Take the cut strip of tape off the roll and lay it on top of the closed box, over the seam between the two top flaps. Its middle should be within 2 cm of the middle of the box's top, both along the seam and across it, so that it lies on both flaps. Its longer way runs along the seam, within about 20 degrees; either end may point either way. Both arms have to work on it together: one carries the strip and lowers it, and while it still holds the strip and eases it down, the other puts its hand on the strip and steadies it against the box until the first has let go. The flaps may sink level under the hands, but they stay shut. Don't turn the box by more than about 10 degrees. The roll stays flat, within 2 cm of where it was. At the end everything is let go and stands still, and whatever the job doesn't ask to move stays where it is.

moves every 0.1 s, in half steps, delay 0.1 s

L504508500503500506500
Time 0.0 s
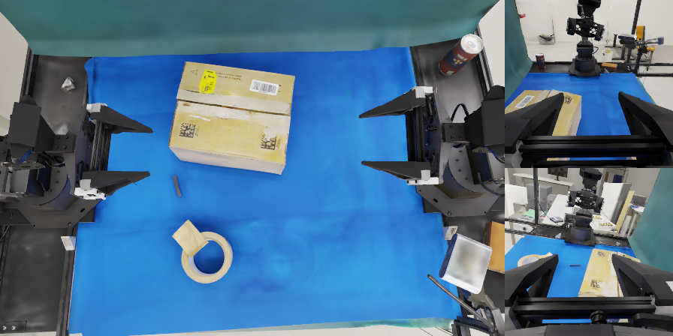C577 R543625289400500496496483598068 L458628285600501501501495400067

L508516501507500513500
L514528498512502521500
L521532496515502528500
L521536494516506532500
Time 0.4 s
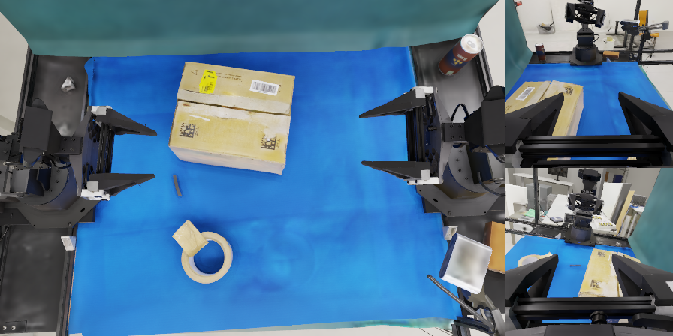C577 R543625289400500496496483598068 L459633285599512500501500400067

L519540492518508536500
L516542486518512536500
L514538482518514536500
L511538475516518534500
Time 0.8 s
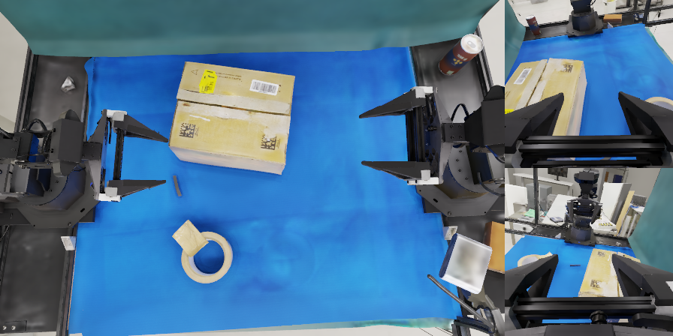C577 R543625289400500496496483598068 L462643285594535499495511401067

L509538473514522536500
L506536468510524533500
L504532466506522533500
L500530464504524531500
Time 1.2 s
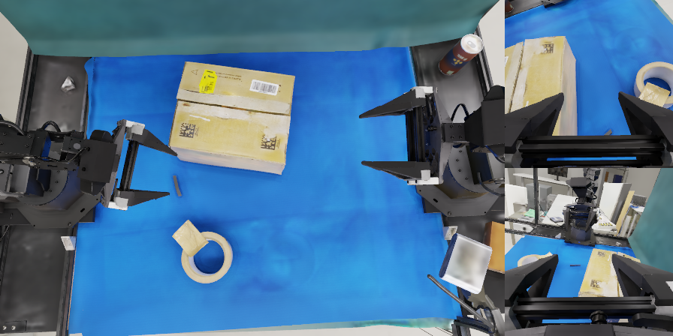C577 R543625289400500496496483598068 L462652281582556493479518404067

L496530461506528531500
L495528457505530529500
L493528453503532529500
L494524449501534526500
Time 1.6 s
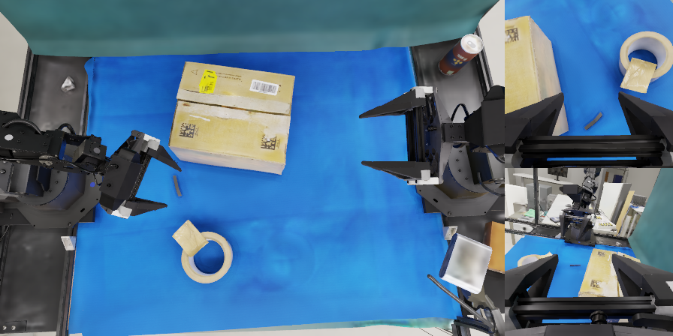C577 R543625289400500496496483598068 L460661275564575482457516411067

L492524449501536524500
L492524447499534522500
L494522447498534520500
L496522449496530518500
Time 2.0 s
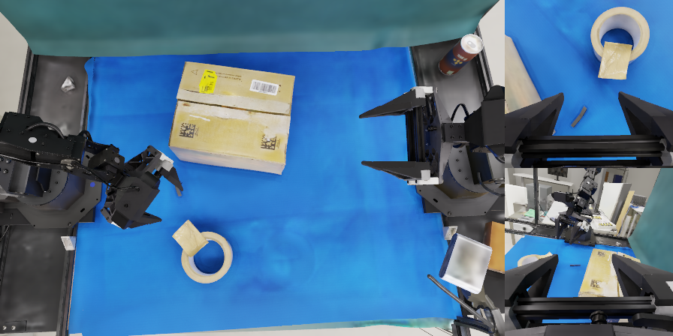C577 R543625289400500496496483598068 L458668268548583473440509420067

L497520453494526513500
L500510466495516507500
L503506470496510504500
L507506475496508502500
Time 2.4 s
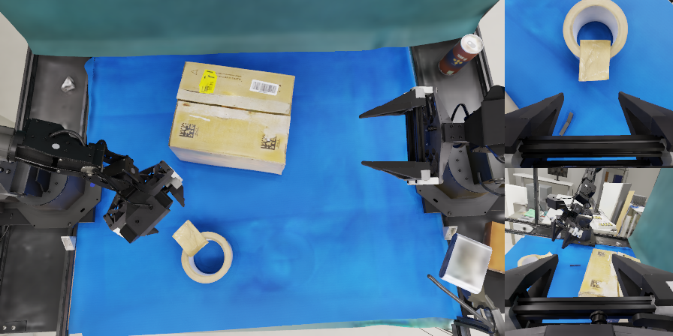C577 R543625289400500496496483598068 L457673263536587467430502429067

L507506475496508502500
L509502479496508500500
L508496481496506498500
L508496485
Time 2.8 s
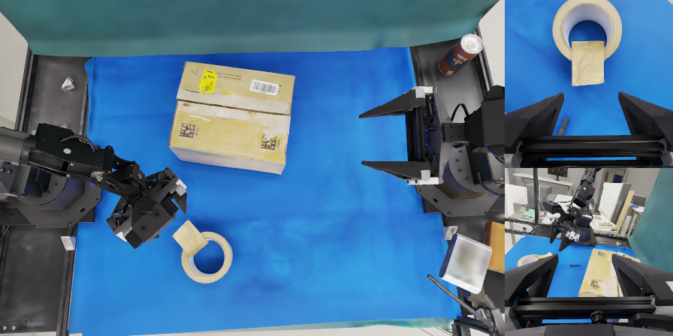C577 R543625289400500496496483598068 L457676260532588465427499431067

L508498485
L508502483
L506500485498504498500
L504498486
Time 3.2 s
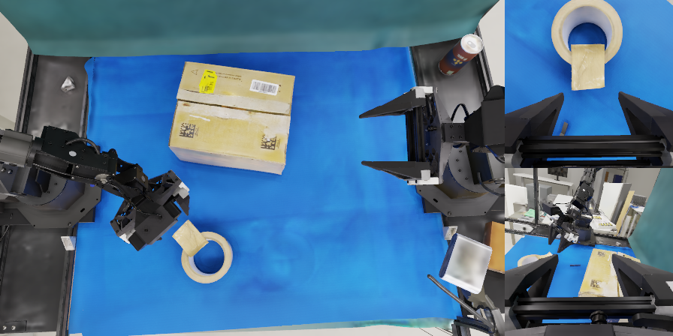C577 R543625289400500496496483598068 L458678259532588464427499432067

L501494490
L501490490
L503488490
L503490490
L503490492
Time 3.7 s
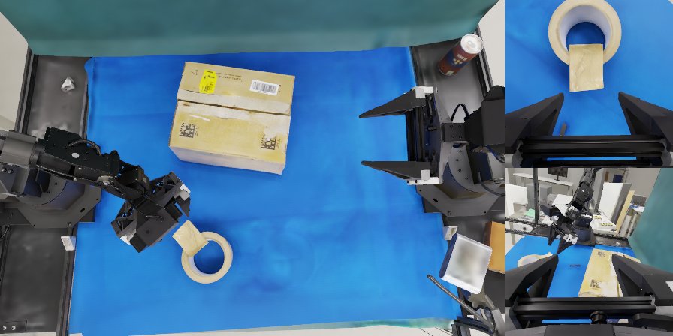C577 R543625289400500496496483598068 L457678259531588464426498433067

L503490494
L504490496
L502494498
L502496498
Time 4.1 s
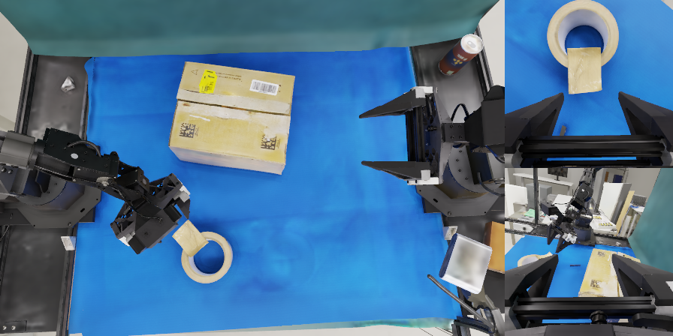C577 R543625289400500496496483598068 L458678258531587463426499433067

hold
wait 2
L508506499500496498500
L518512498500494498500
L519524496500494500500
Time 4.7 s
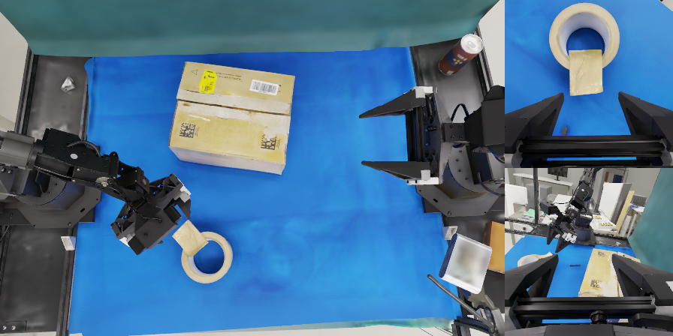C577 R543625289400500496496483598068 L459677258533587463426500433067

L515532496
L511532495
L506524499
L502522498
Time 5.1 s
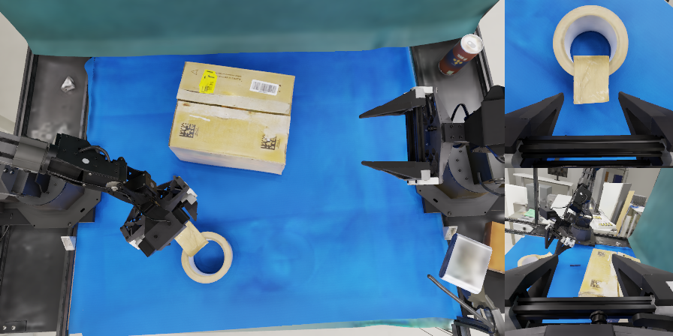C577 R543625289400500496496483598068 L462681257534587464428500431067

L502520498
L502524498
L500520500
L498522498
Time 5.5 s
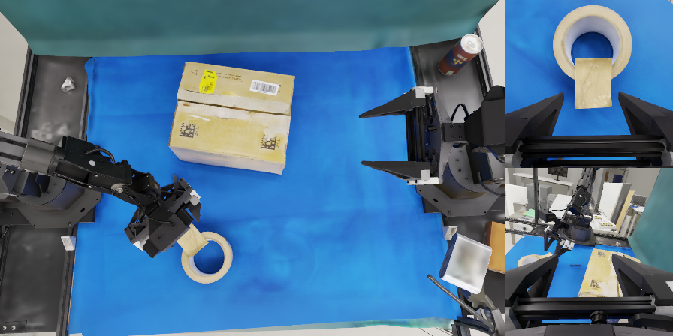C577 R543625289400500496496483598068 L463683256535586464428500431067

L496524498
L496522500
L492518501
L490514503
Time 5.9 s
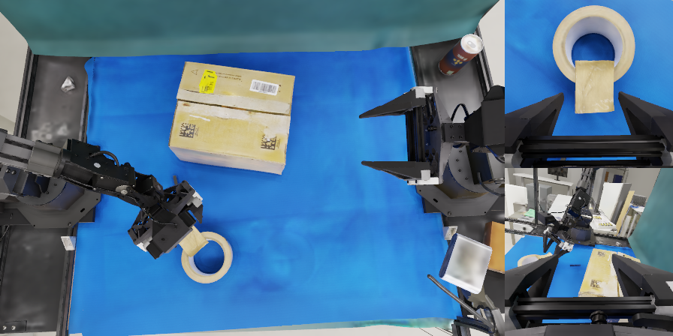C577 R543625289400500496496483598068 L464685256535586464428500431067

L490514503
L490514503
L490514503
L492510503
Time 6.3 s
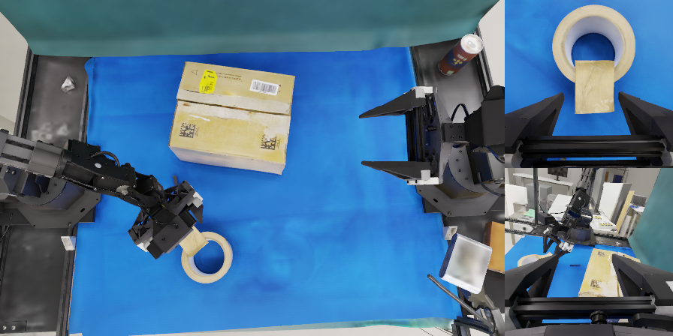C577 R543625289400500496496483598068 L464685256535586464428500431067

L494506501
L496504502
hold
hold
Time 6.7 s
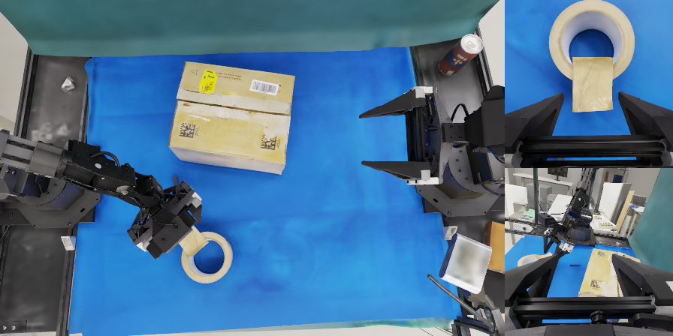C577 R543625289400500496496483598068 L463686256534587464428499431067

hold
hold
L502498500500498500468
L502498500500498500468
L502500500500498500479
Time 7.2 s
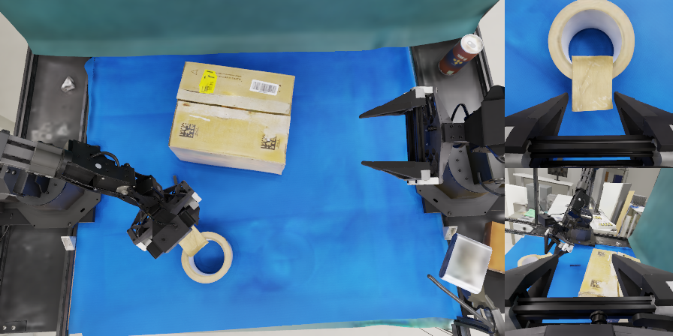C577 R543625289400500496496483598068 L462686256534587464428499431048

L500500500500500500488
L500498500500500500488
L500500500500500500488
L500496500
L500492500
L502488500
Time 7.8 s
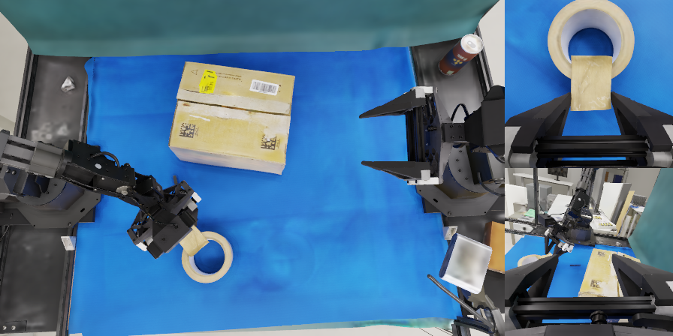C577 R543625289400500496496483598068 L462686256533587464428499431048

L502484500
L507468505500498498490
L509452509
R487502507498502496460 L519436530500492496490
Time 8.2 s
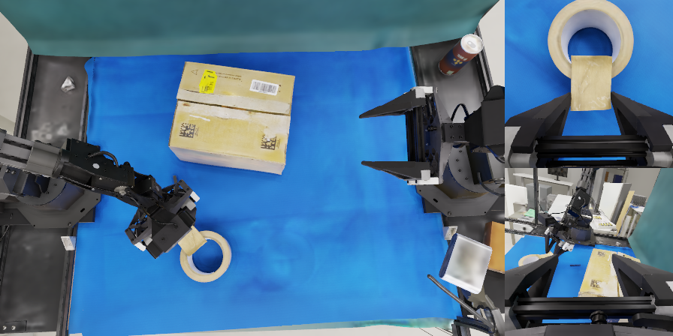C577 R543625289400500496496483598068 L461684256532588465428498430048

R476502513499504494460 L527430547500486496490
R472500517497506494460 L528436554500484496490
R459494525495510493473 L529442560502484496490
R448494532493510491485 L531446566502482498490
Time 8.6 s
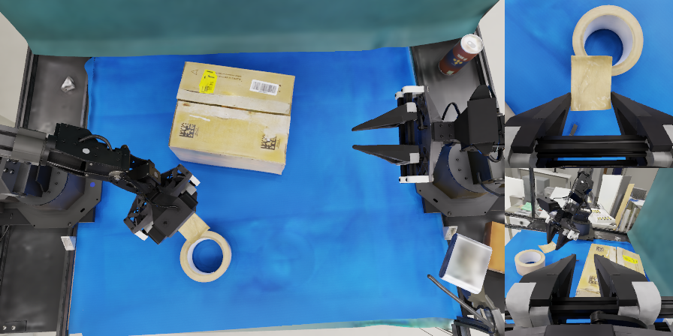C577 R539627290400505498498483599016 L464676263534588468434498425048

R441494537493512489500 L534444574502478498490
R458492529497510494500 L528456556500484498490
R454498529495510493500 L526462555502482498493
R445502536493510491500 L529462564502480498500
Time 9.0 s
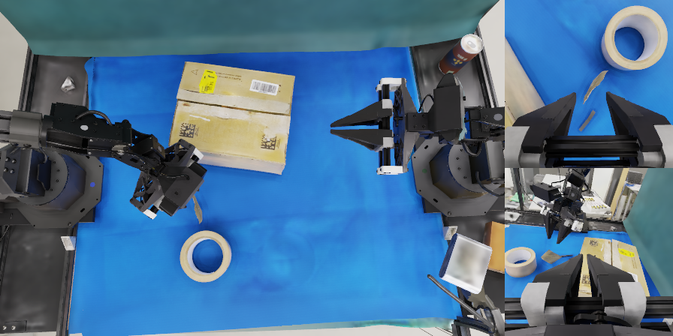C577 R531630295401512504502486599004 L468670274535589472442498418036

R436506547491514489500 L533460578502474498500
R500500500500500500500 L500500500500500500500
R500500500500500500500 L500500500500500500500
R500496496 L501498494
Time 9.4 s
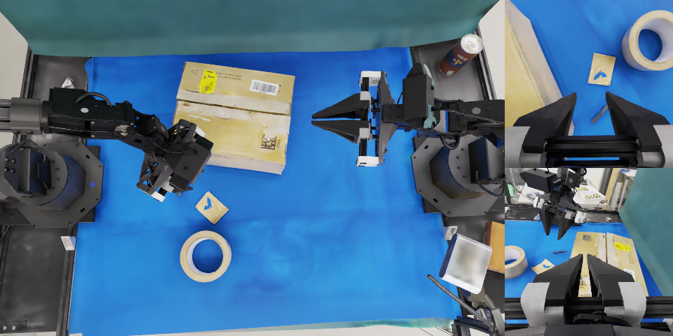C577 R526632300402518508506488599004 L470668281537590476449498414036

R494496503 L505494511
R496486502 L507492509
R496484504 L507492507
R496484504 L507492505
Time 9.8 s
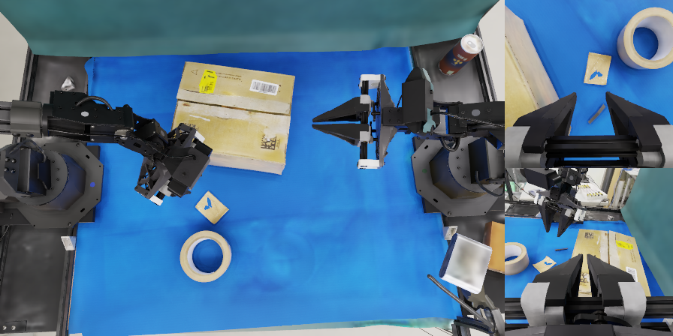C577 R525634299402520507505488599004 L469668280536590476449497414036

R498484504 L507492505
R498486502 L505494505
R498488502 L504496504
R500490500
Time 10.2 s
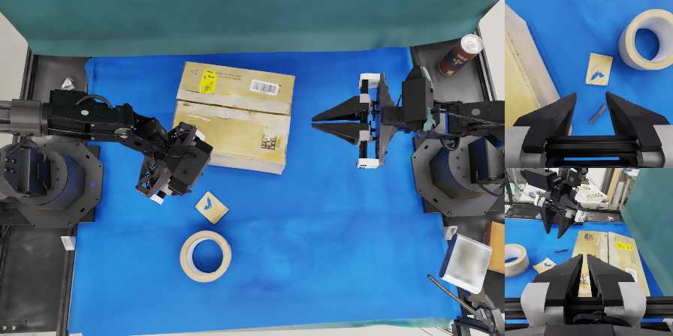C577 R525633299402519507505488599004 L470667281537590476449498414036

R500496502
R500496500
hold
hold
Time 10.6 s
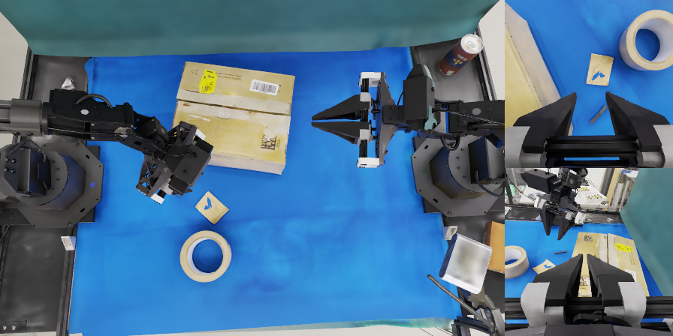C577 R525632299402518508506488599004 L470667281537590476449498414036

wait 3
L500502496504504504532
L499502490505508509532
L500508484512514518521
L501512478517518524500
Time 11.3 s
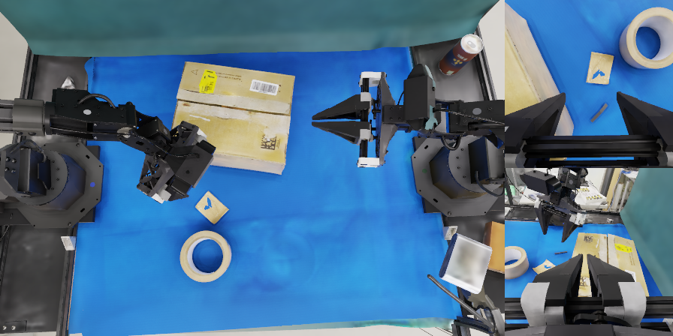C577 R525632299402518508506488599004 L470667281533592477448498415064

L505520478523520529500
L506528483527520529500
L507540489527518523500
L507548491524514519500
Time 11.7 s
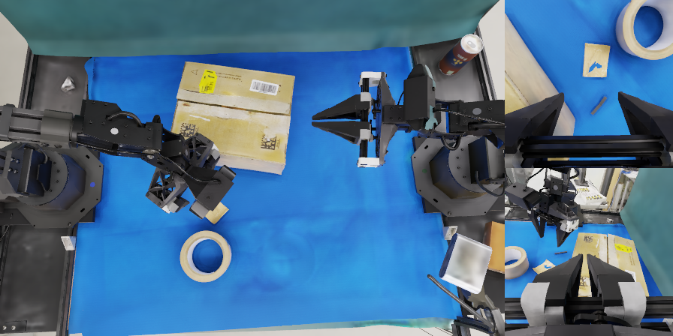C577 R525632299402518508506488599004 L471671278515598487440499420067

L507540495517510512500
L504534496511506507500
L504528496508504503500
L503524494506504501500
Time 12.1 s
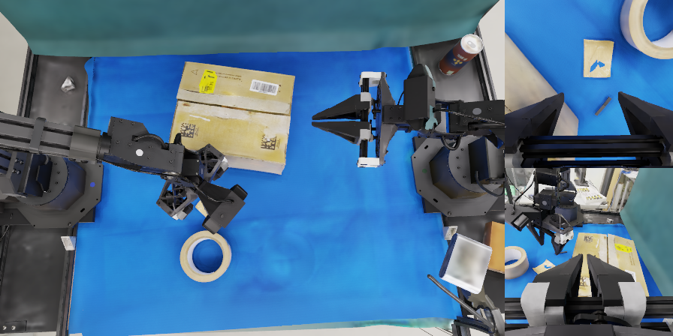C577 R525632299402518508506488599004 L472679278507600495436501423067

L500520496
L498516496
L495518495
L492520497
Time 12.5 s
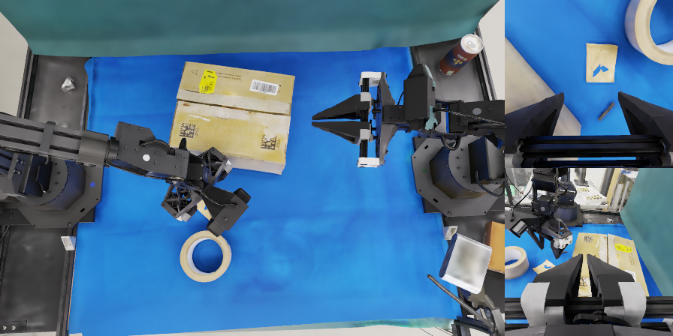C577 R525632299402518508506488599004 L474681277508600497436502423067

L490524497
L491520495
L490516497
L490510497
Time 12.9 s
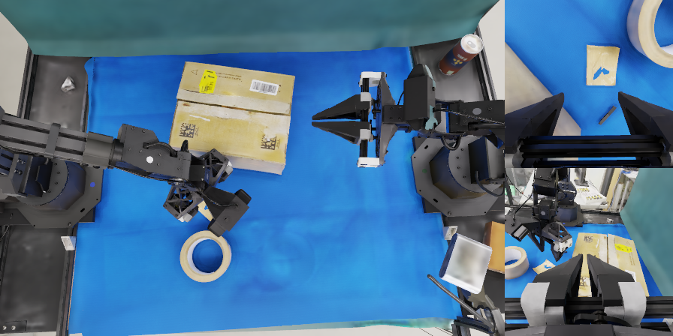C577 R525632299402518508506488599004 L474684277508600497436503423067

L490506497
L490504497
L490504497
L490504497
L493502495
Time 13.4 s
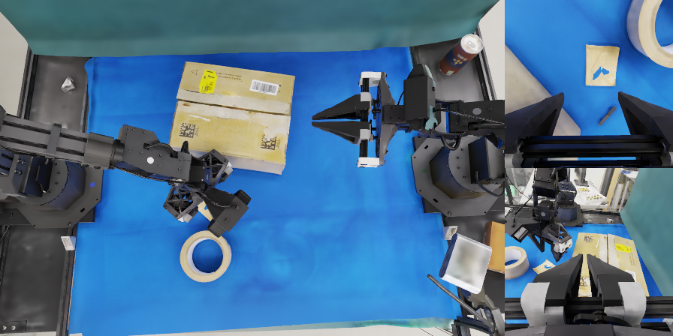C577 R525632299402518508506488599004 L473685277507600497436502424067

L496502498
hold
hold
hold
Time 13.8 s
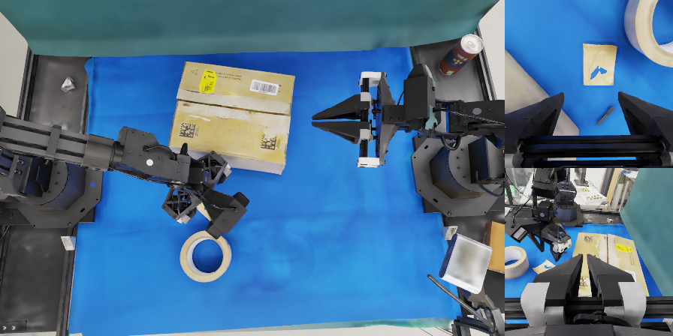C577 R525632299402518508506488599004 L472685277507600497435502424067

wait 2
L496510498502502502500
L495524495
L495534491502504502500
L493540491
L493536493
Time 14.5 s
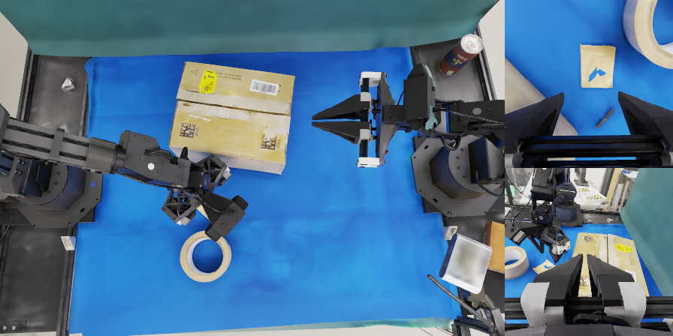C577 R525632299402518508506488599004 L472688276507600498434503425067

L495526495
L496522498
L496522500
L496524500
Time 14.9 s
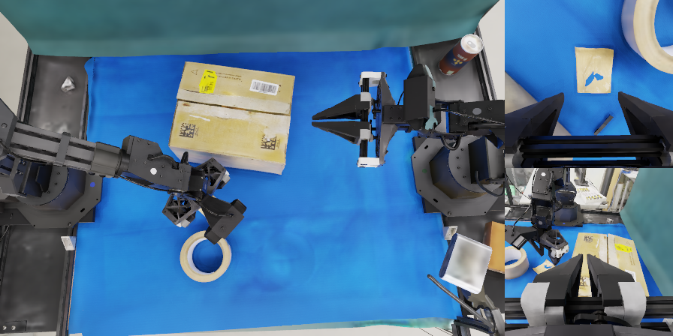C577 R525632299402518508506488599004 L471692275506600498434503425067

L498520500
L500520500
L498522500
L498518500
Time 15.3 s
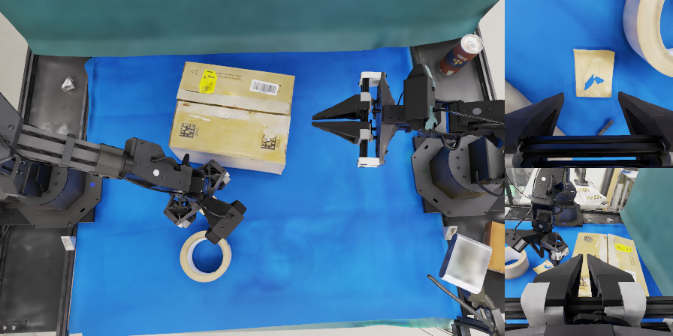C577 R525632300402518508506488599004 L471695275506600498434503425067

L498514500
L496510500
L498506500
L496506500
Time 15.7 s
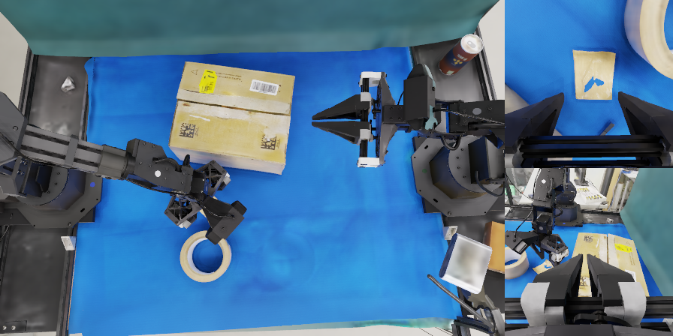C577 R525632300402518508506488599004 L471696275506600498434503425067

L498506500
L498506500
hold
hold
hold
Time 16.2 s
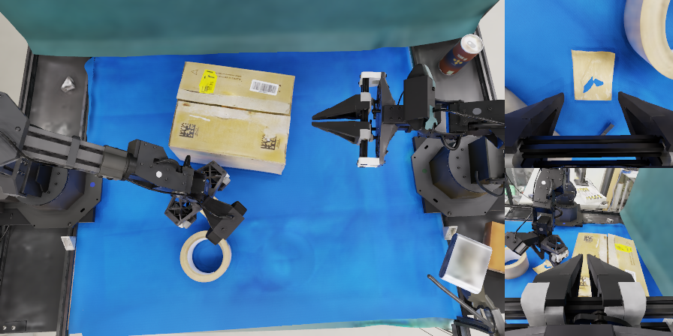C577 R525632300402518508506488599004 L471697275506600498433502425067

hold
L502504500500502500500
L502508500
L502508500
L502506500
L500508498
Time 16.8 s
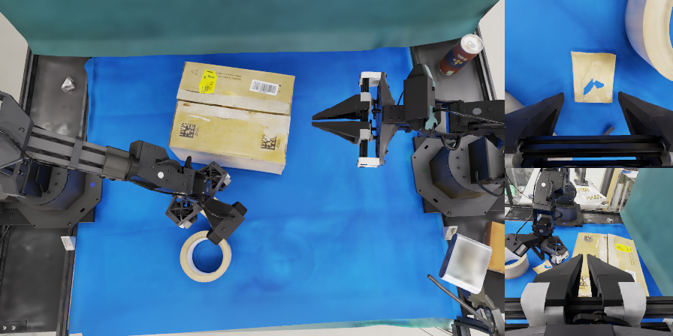C577 R525632300402518508506488599004 L471698275505600498433502425067

L498508498
L500510500
L500508500
L500508500
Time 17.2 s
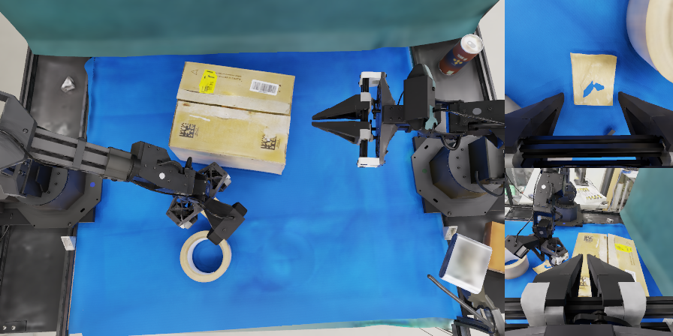C577 R525632300402518508506488599004 L471699275506600498433502425067

L500508500
L500500500
hold
L500498500
L500496500
L500494500
L500492500
L502490500
L504492500
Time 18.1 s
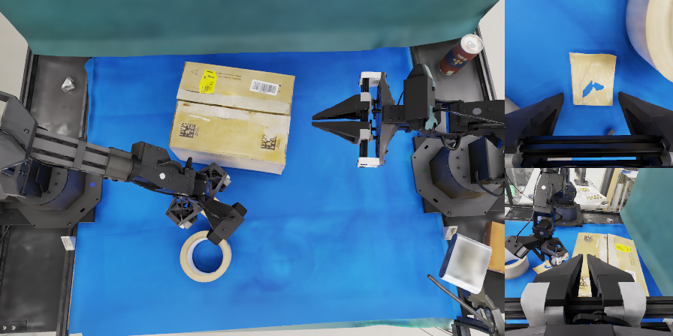C577 R525632300402518508506488599004 L470699275505600498433502426067

L504492500
L506494501
L506496501
L506496501500500498468
L506496501500500498468
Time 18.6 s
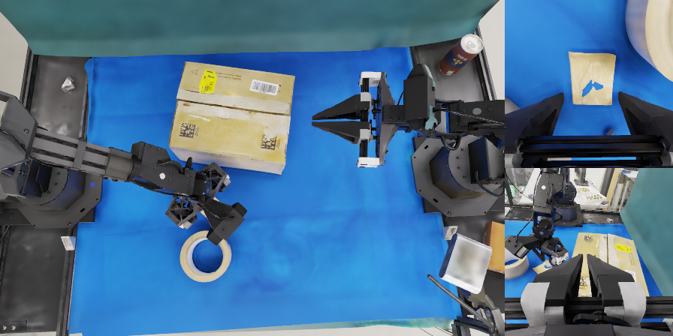C577 R525632300402518508506488599004 L470699275505600498433502426061

L506496499500500498480
L506496499498500498488
L506496499498500498488
L504496500500500498488
L504496498
L504496500
L504498500
L504496500
L504496500
hold
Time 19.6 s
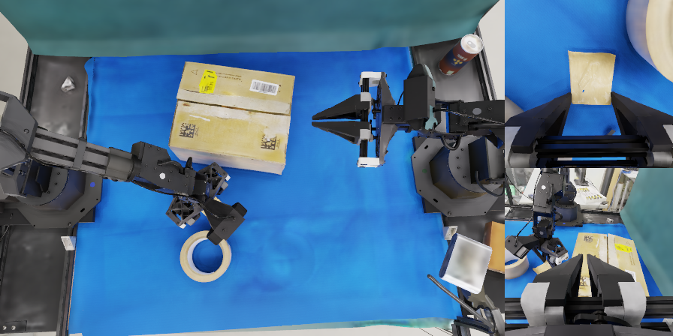C577 R525632300402518508506488599004 L471699275505600498433502426048

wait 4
L498496500
L500492498
L500488498
L500484496
L500470496
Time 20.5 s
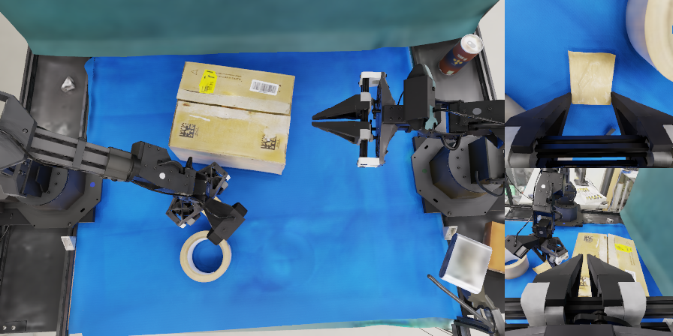C577 R525632300402518508506488599004 L471699275505600499433502426048

L500456496
R493500505498502498500 L502436498498496496490
R487504511 L502422500497490494490
R484504512498504498500 L502428502497490494490
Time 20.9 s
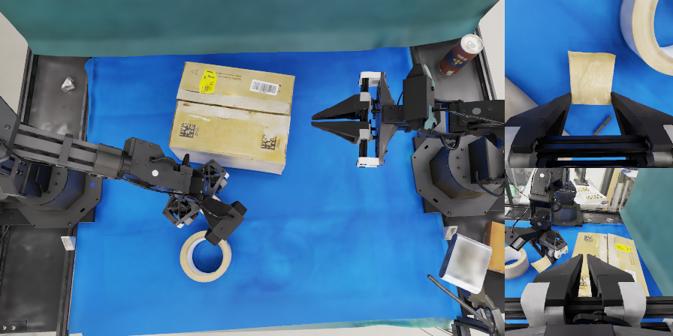C577 R524632300402519508506489599004 L471691275506600498434503425048

R480506520498506496500 L506430515495486491490
R473506523496506496500 L509428527493482489490
R468508531495508493500 L512422538491476489490
R462512536495508491500 L514428552491474487490
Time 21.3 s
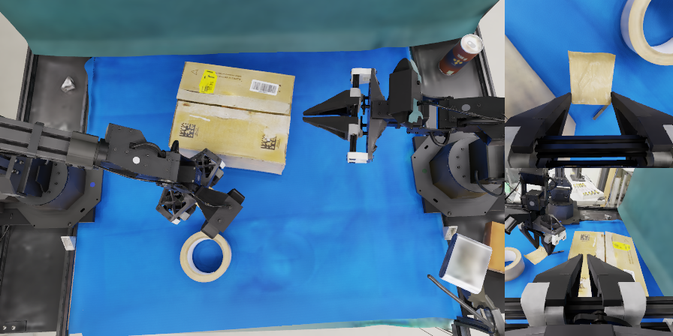C577 R521634303403522510508491599004 L472678277511599496440504420048

R459516540495510491500 L515438560491474487490
R457518539495510489500 L517444564491474487490
R457520539493510491500 L518454571492474485490
R457526539493508489500 L519460575492474485490
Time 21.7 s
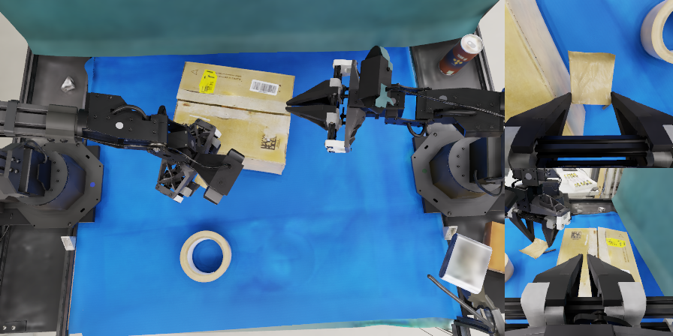C577 R514637309405528515513494599004 L474668287519598494453504412048

R459524538493508491500 L521468575492474485490
R464522532497506492500 L523474577492474485490
R467520526497506494500 L525480579492474485490
R469520525497506494500 L525484583492476485490
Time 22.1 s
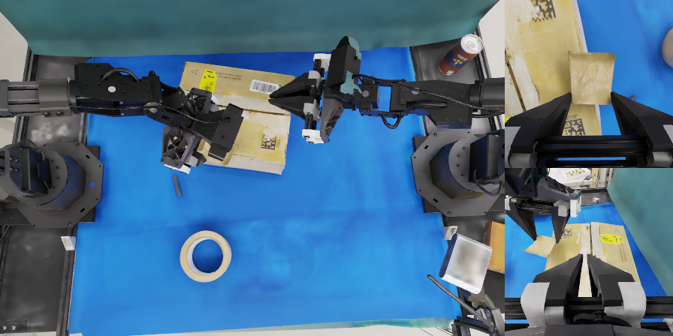C577 R507642315408534517517497598004 L477663299528596493467503406048

R473520521497504494500 L523492577493478487490
R478516518496504496500 L520502569493482491490
R482510514 L518504556495486493490
R489506509 L513504540496490496490
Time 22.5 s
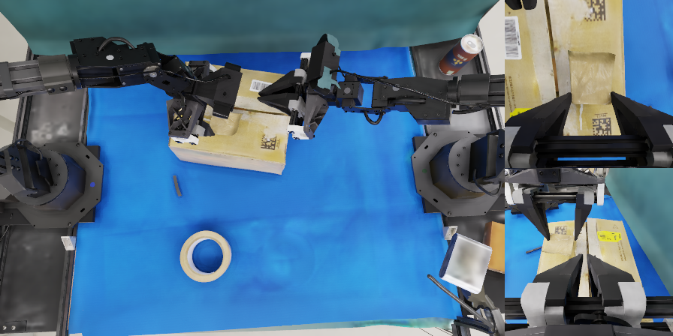C577 R502646317409538519520498598004 L480661312536593494479501402048

R491502509500502498500 L512506534496494498490
R491502509 L513508530496496498490
R491502509 L511508529496494498490
R491500507500500500500 L507508527498494498490
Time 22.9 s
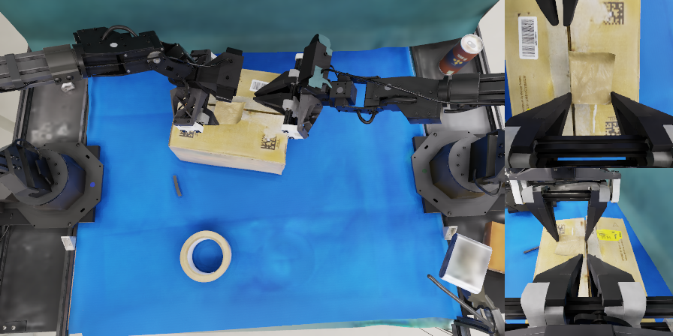C577 R501648318410540519520499598004 L482661317538592494482500402048

R493498505 L508506519
R495498505 L508508519
R495498505500500500500 L508506521498496500490
R493498505 L505508523
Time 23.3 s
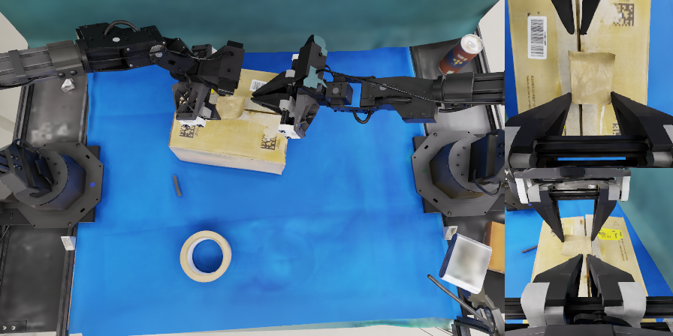C577 R499650319411541519520499598004 L483661319539592494484501401048

R493496505 L504508519
R497498506 L505506513
R500494504 L503506508
R500492504 L503506506
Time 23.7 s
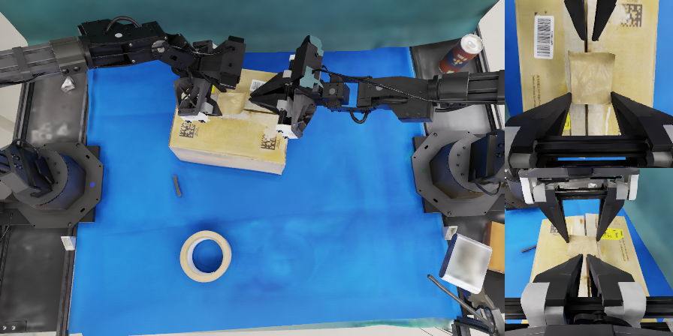C577 R499651319411541519520499598004 L483662321539592494485500401048

R500490504 L503504508
R500490504 L501506506
R500492502 L502504504
R500494502
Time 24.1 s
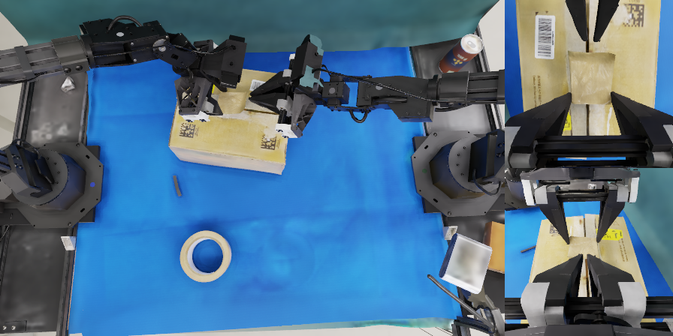C577 R499650319411541519520499598004 L484662322539592494485500401048

R500494500
R500496500
R500496500
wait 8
R490506503499500494500 L500506502498498500490
R477512507497500490500 L500512502
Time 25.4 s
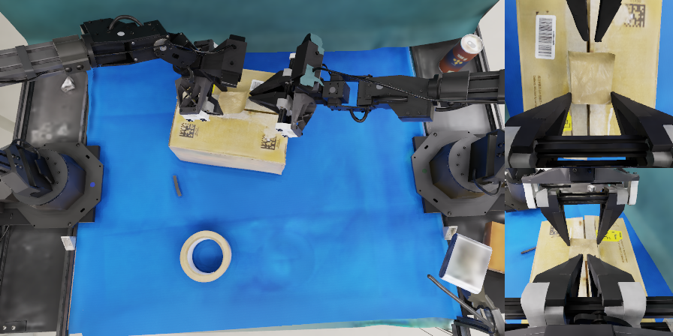C577 R498649320411541519520499598004 L484662322539592494485500401048

R469526510496500485500 L500518504
R466540512498500484500 L498522504
R475544509499500488500 L494524499500500502506
R483548506499498490500 L494524499
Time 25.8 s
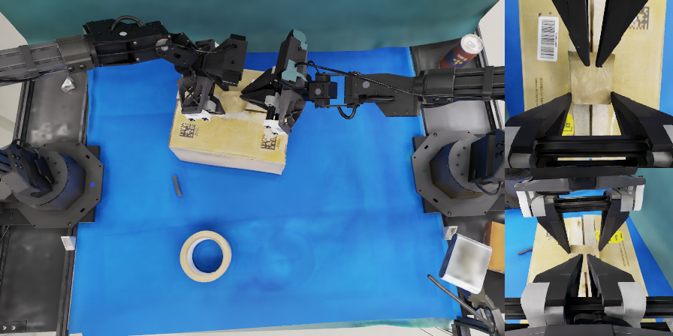C577 R494652321413546519521500598004 L485664323541591494486500401048

R492550503499500494500 L492522497
R494548501 L492520497
R498550502 L494518497
R504552500494502497500 L494518497
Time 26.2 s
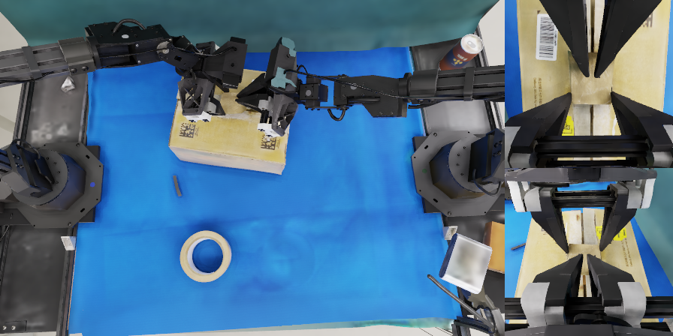C577 R491657322414548518520498598004 L485666323541591494486500401048

R508556499495502495500 L495518495
R508556499497502494500 L494514497
R510548499497502494500 L496508496
R512548497497500492500 L496508496
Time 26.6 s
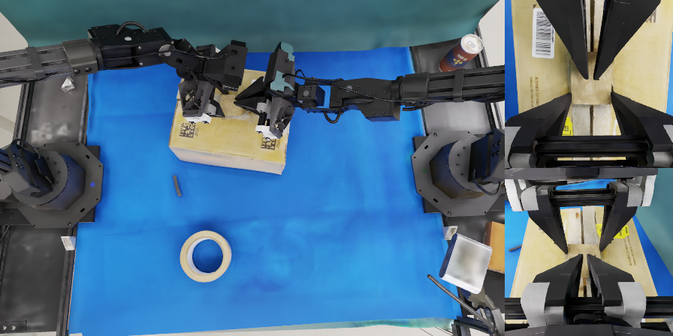C577 R491661322413546519521500598004 L484668323539592494486500401048

R510548497499500492500 L498508498
R510546497499500492500 L498506496
R510542497497500494500 L498508496498500500507
R511542495497500494500 L498508496
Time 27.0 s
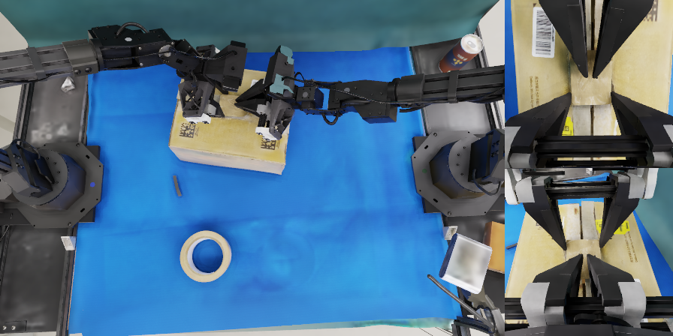C577 R491664322413546519521499598004 L484668323540592494486500401048

R511542495497500494500 L498510496
R511540495499500494500 L496512496
R511538495499500494500 L496510496
R511536495499500492500 L495510495
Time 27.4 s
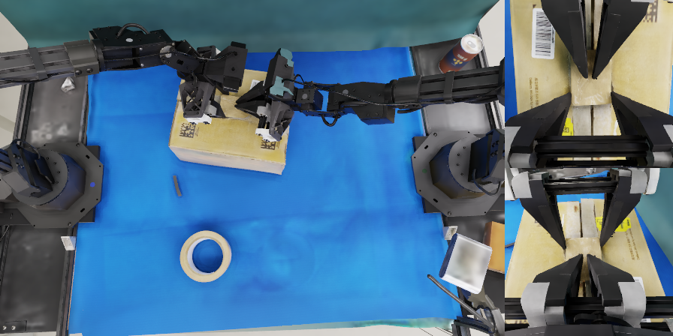C577 R491666322413546519521500598004 L484669323540591494486500401048

R509534495499500492500 L495508495
R509530493499498494500 L495508495
R509530493497498494500 L495508495
R509528493497498494500 L495508495
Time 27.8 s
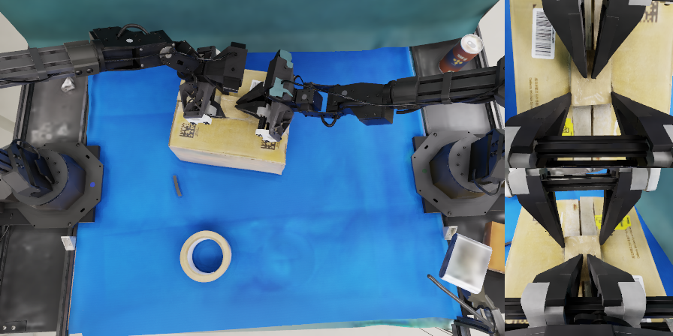C577 R491667322413546519521499598004 L484669323540591494486500401048

R511526495497500494500 L496504498
R510522497 L496504498
R506516497
R506516497
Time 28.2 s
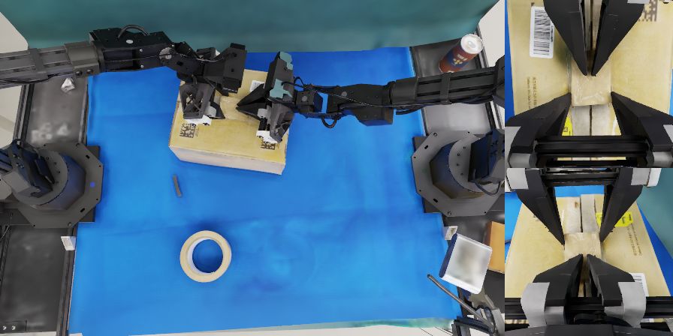C577 R491668322414547518521500598004 L484670323540591494486499401048

R504512498
R504512496
R504514498 L500502500500500502514
R502512498
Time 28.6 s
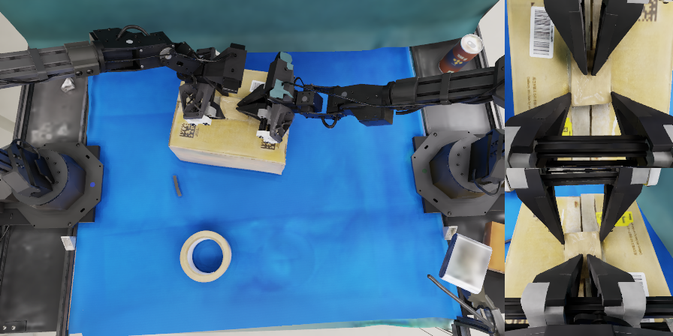C577 R491668322414547518521500598004 L484670323540591493486499401050

R502514498 L500502500500500502496
R502510498 L500502504500498500488
R502512498 L502500504
R502510498 L502498500500498500507
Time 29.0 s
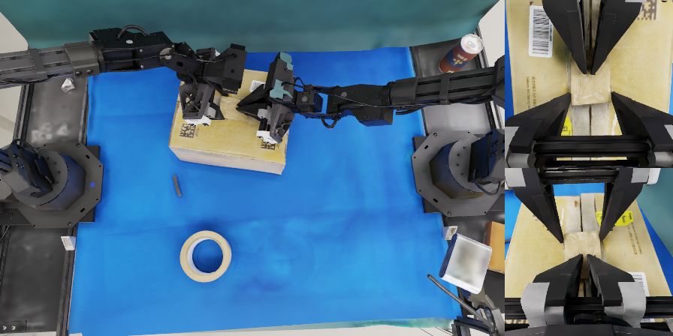C577 R491668322414547518521500598004 L484670323540592494486499401049

R502512498 L502496500500498500519
R502512498 L502494500500500500517
R502512498 L500490504500500500508
R502512498 L498484504
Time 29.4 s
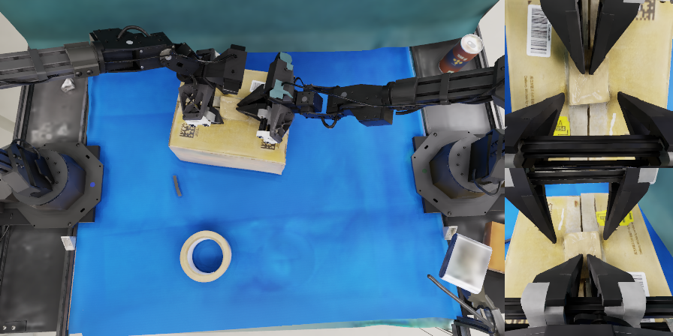C577 R491668322414547518521500598004 L484670322539592493486498401066

R500502500 L495468505
R498494498 L491454507
R498480498502500502500 L489436509
R498466498503500506500 L489424511505500493500
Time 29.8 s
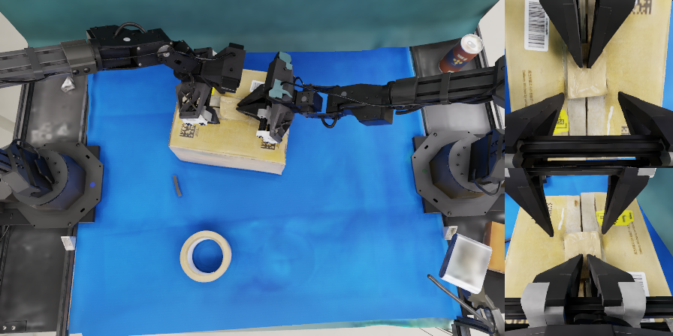C577 R491668322414548518521500598004 L481668322536593492486497401066

R506448497504500515540 L489418511505500493500
R515436494504498521540 L487416509503500492500
R523424491505498527540 L489422509503500494500
R531424492507500527530 L489426509503498494500
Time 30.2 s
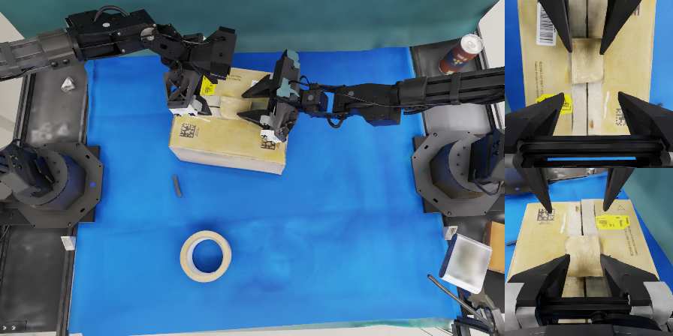C577 R493664321412543519521500598043 L478658323537593492486497401066

R533434494505500525518 L491436507503498494500
R533442494504500521506 L493442507505500495500
R527454495504500517500 L495450505505500495500
R520462498503500512500 L499458506503500494500
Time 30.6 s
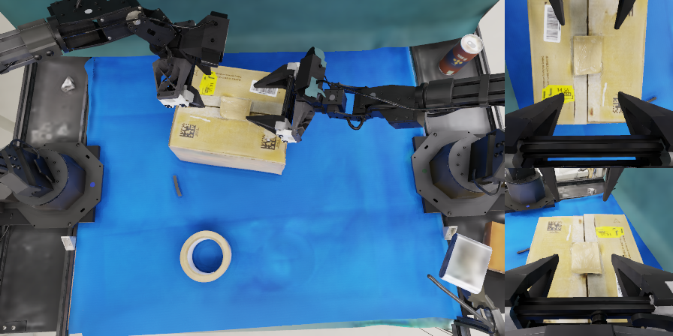C577 R499656320408533519520500598066 L476650324537593492486497401066

R510472501501500508500 L502468504503500492500
R504478502501502506500 L504474504503498492500
R500482502501502506500 L504476504503498492500
R500482500 L504478504503500494500
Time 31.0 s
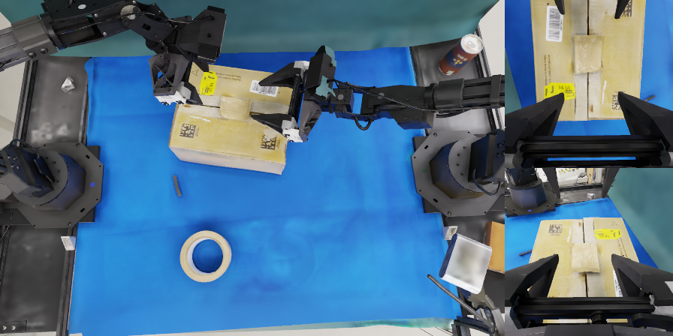C577 R501654320407531520521500598066 L476648324537593492486497401066

R498484498 L506480503503500494500
R498482498 L506480503503500494500
R498484498 L504484502
R498490498 L504488502
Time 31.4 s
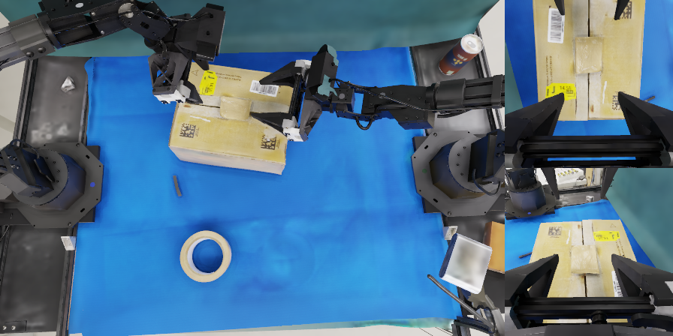C577 R501653320407529520521500598066 L476647324539592493486498401066

R498496498 L502492502
hold
hold
hold
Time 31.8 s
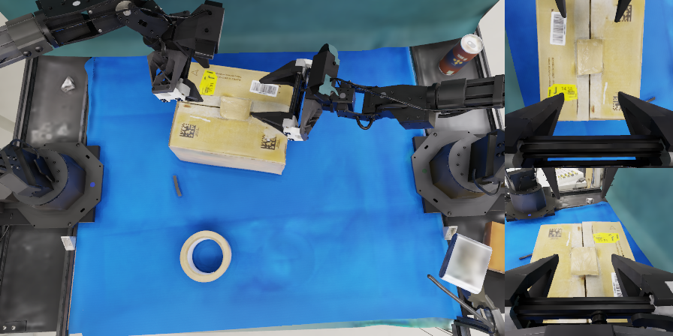C577 R501652320406528521521500598066 L476646324539592493486499401066

hold
hold
hold
hold
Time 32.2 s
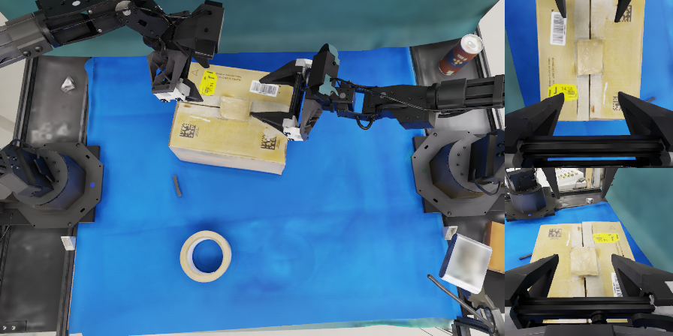C577 R501652320406528521521500598066 L476646324539592493486499401066

hold
hold
hold
hold
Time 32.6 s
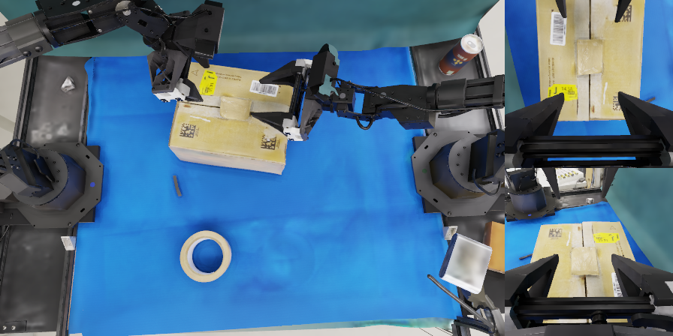C577 R501652320406528521521500598066 L476646324539592493486499401066

hold
hold
hold
hold
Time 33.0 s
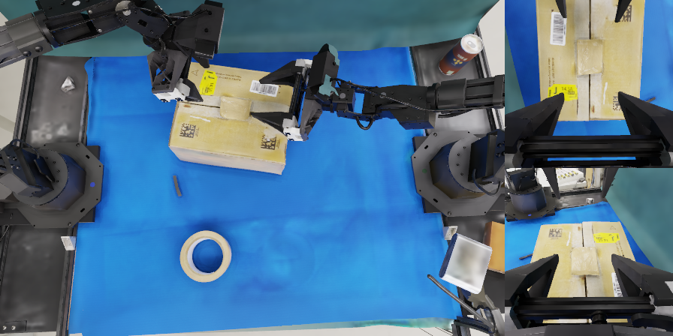C577 R501652320406528521521500598066 L476646324539592493486499401066

done
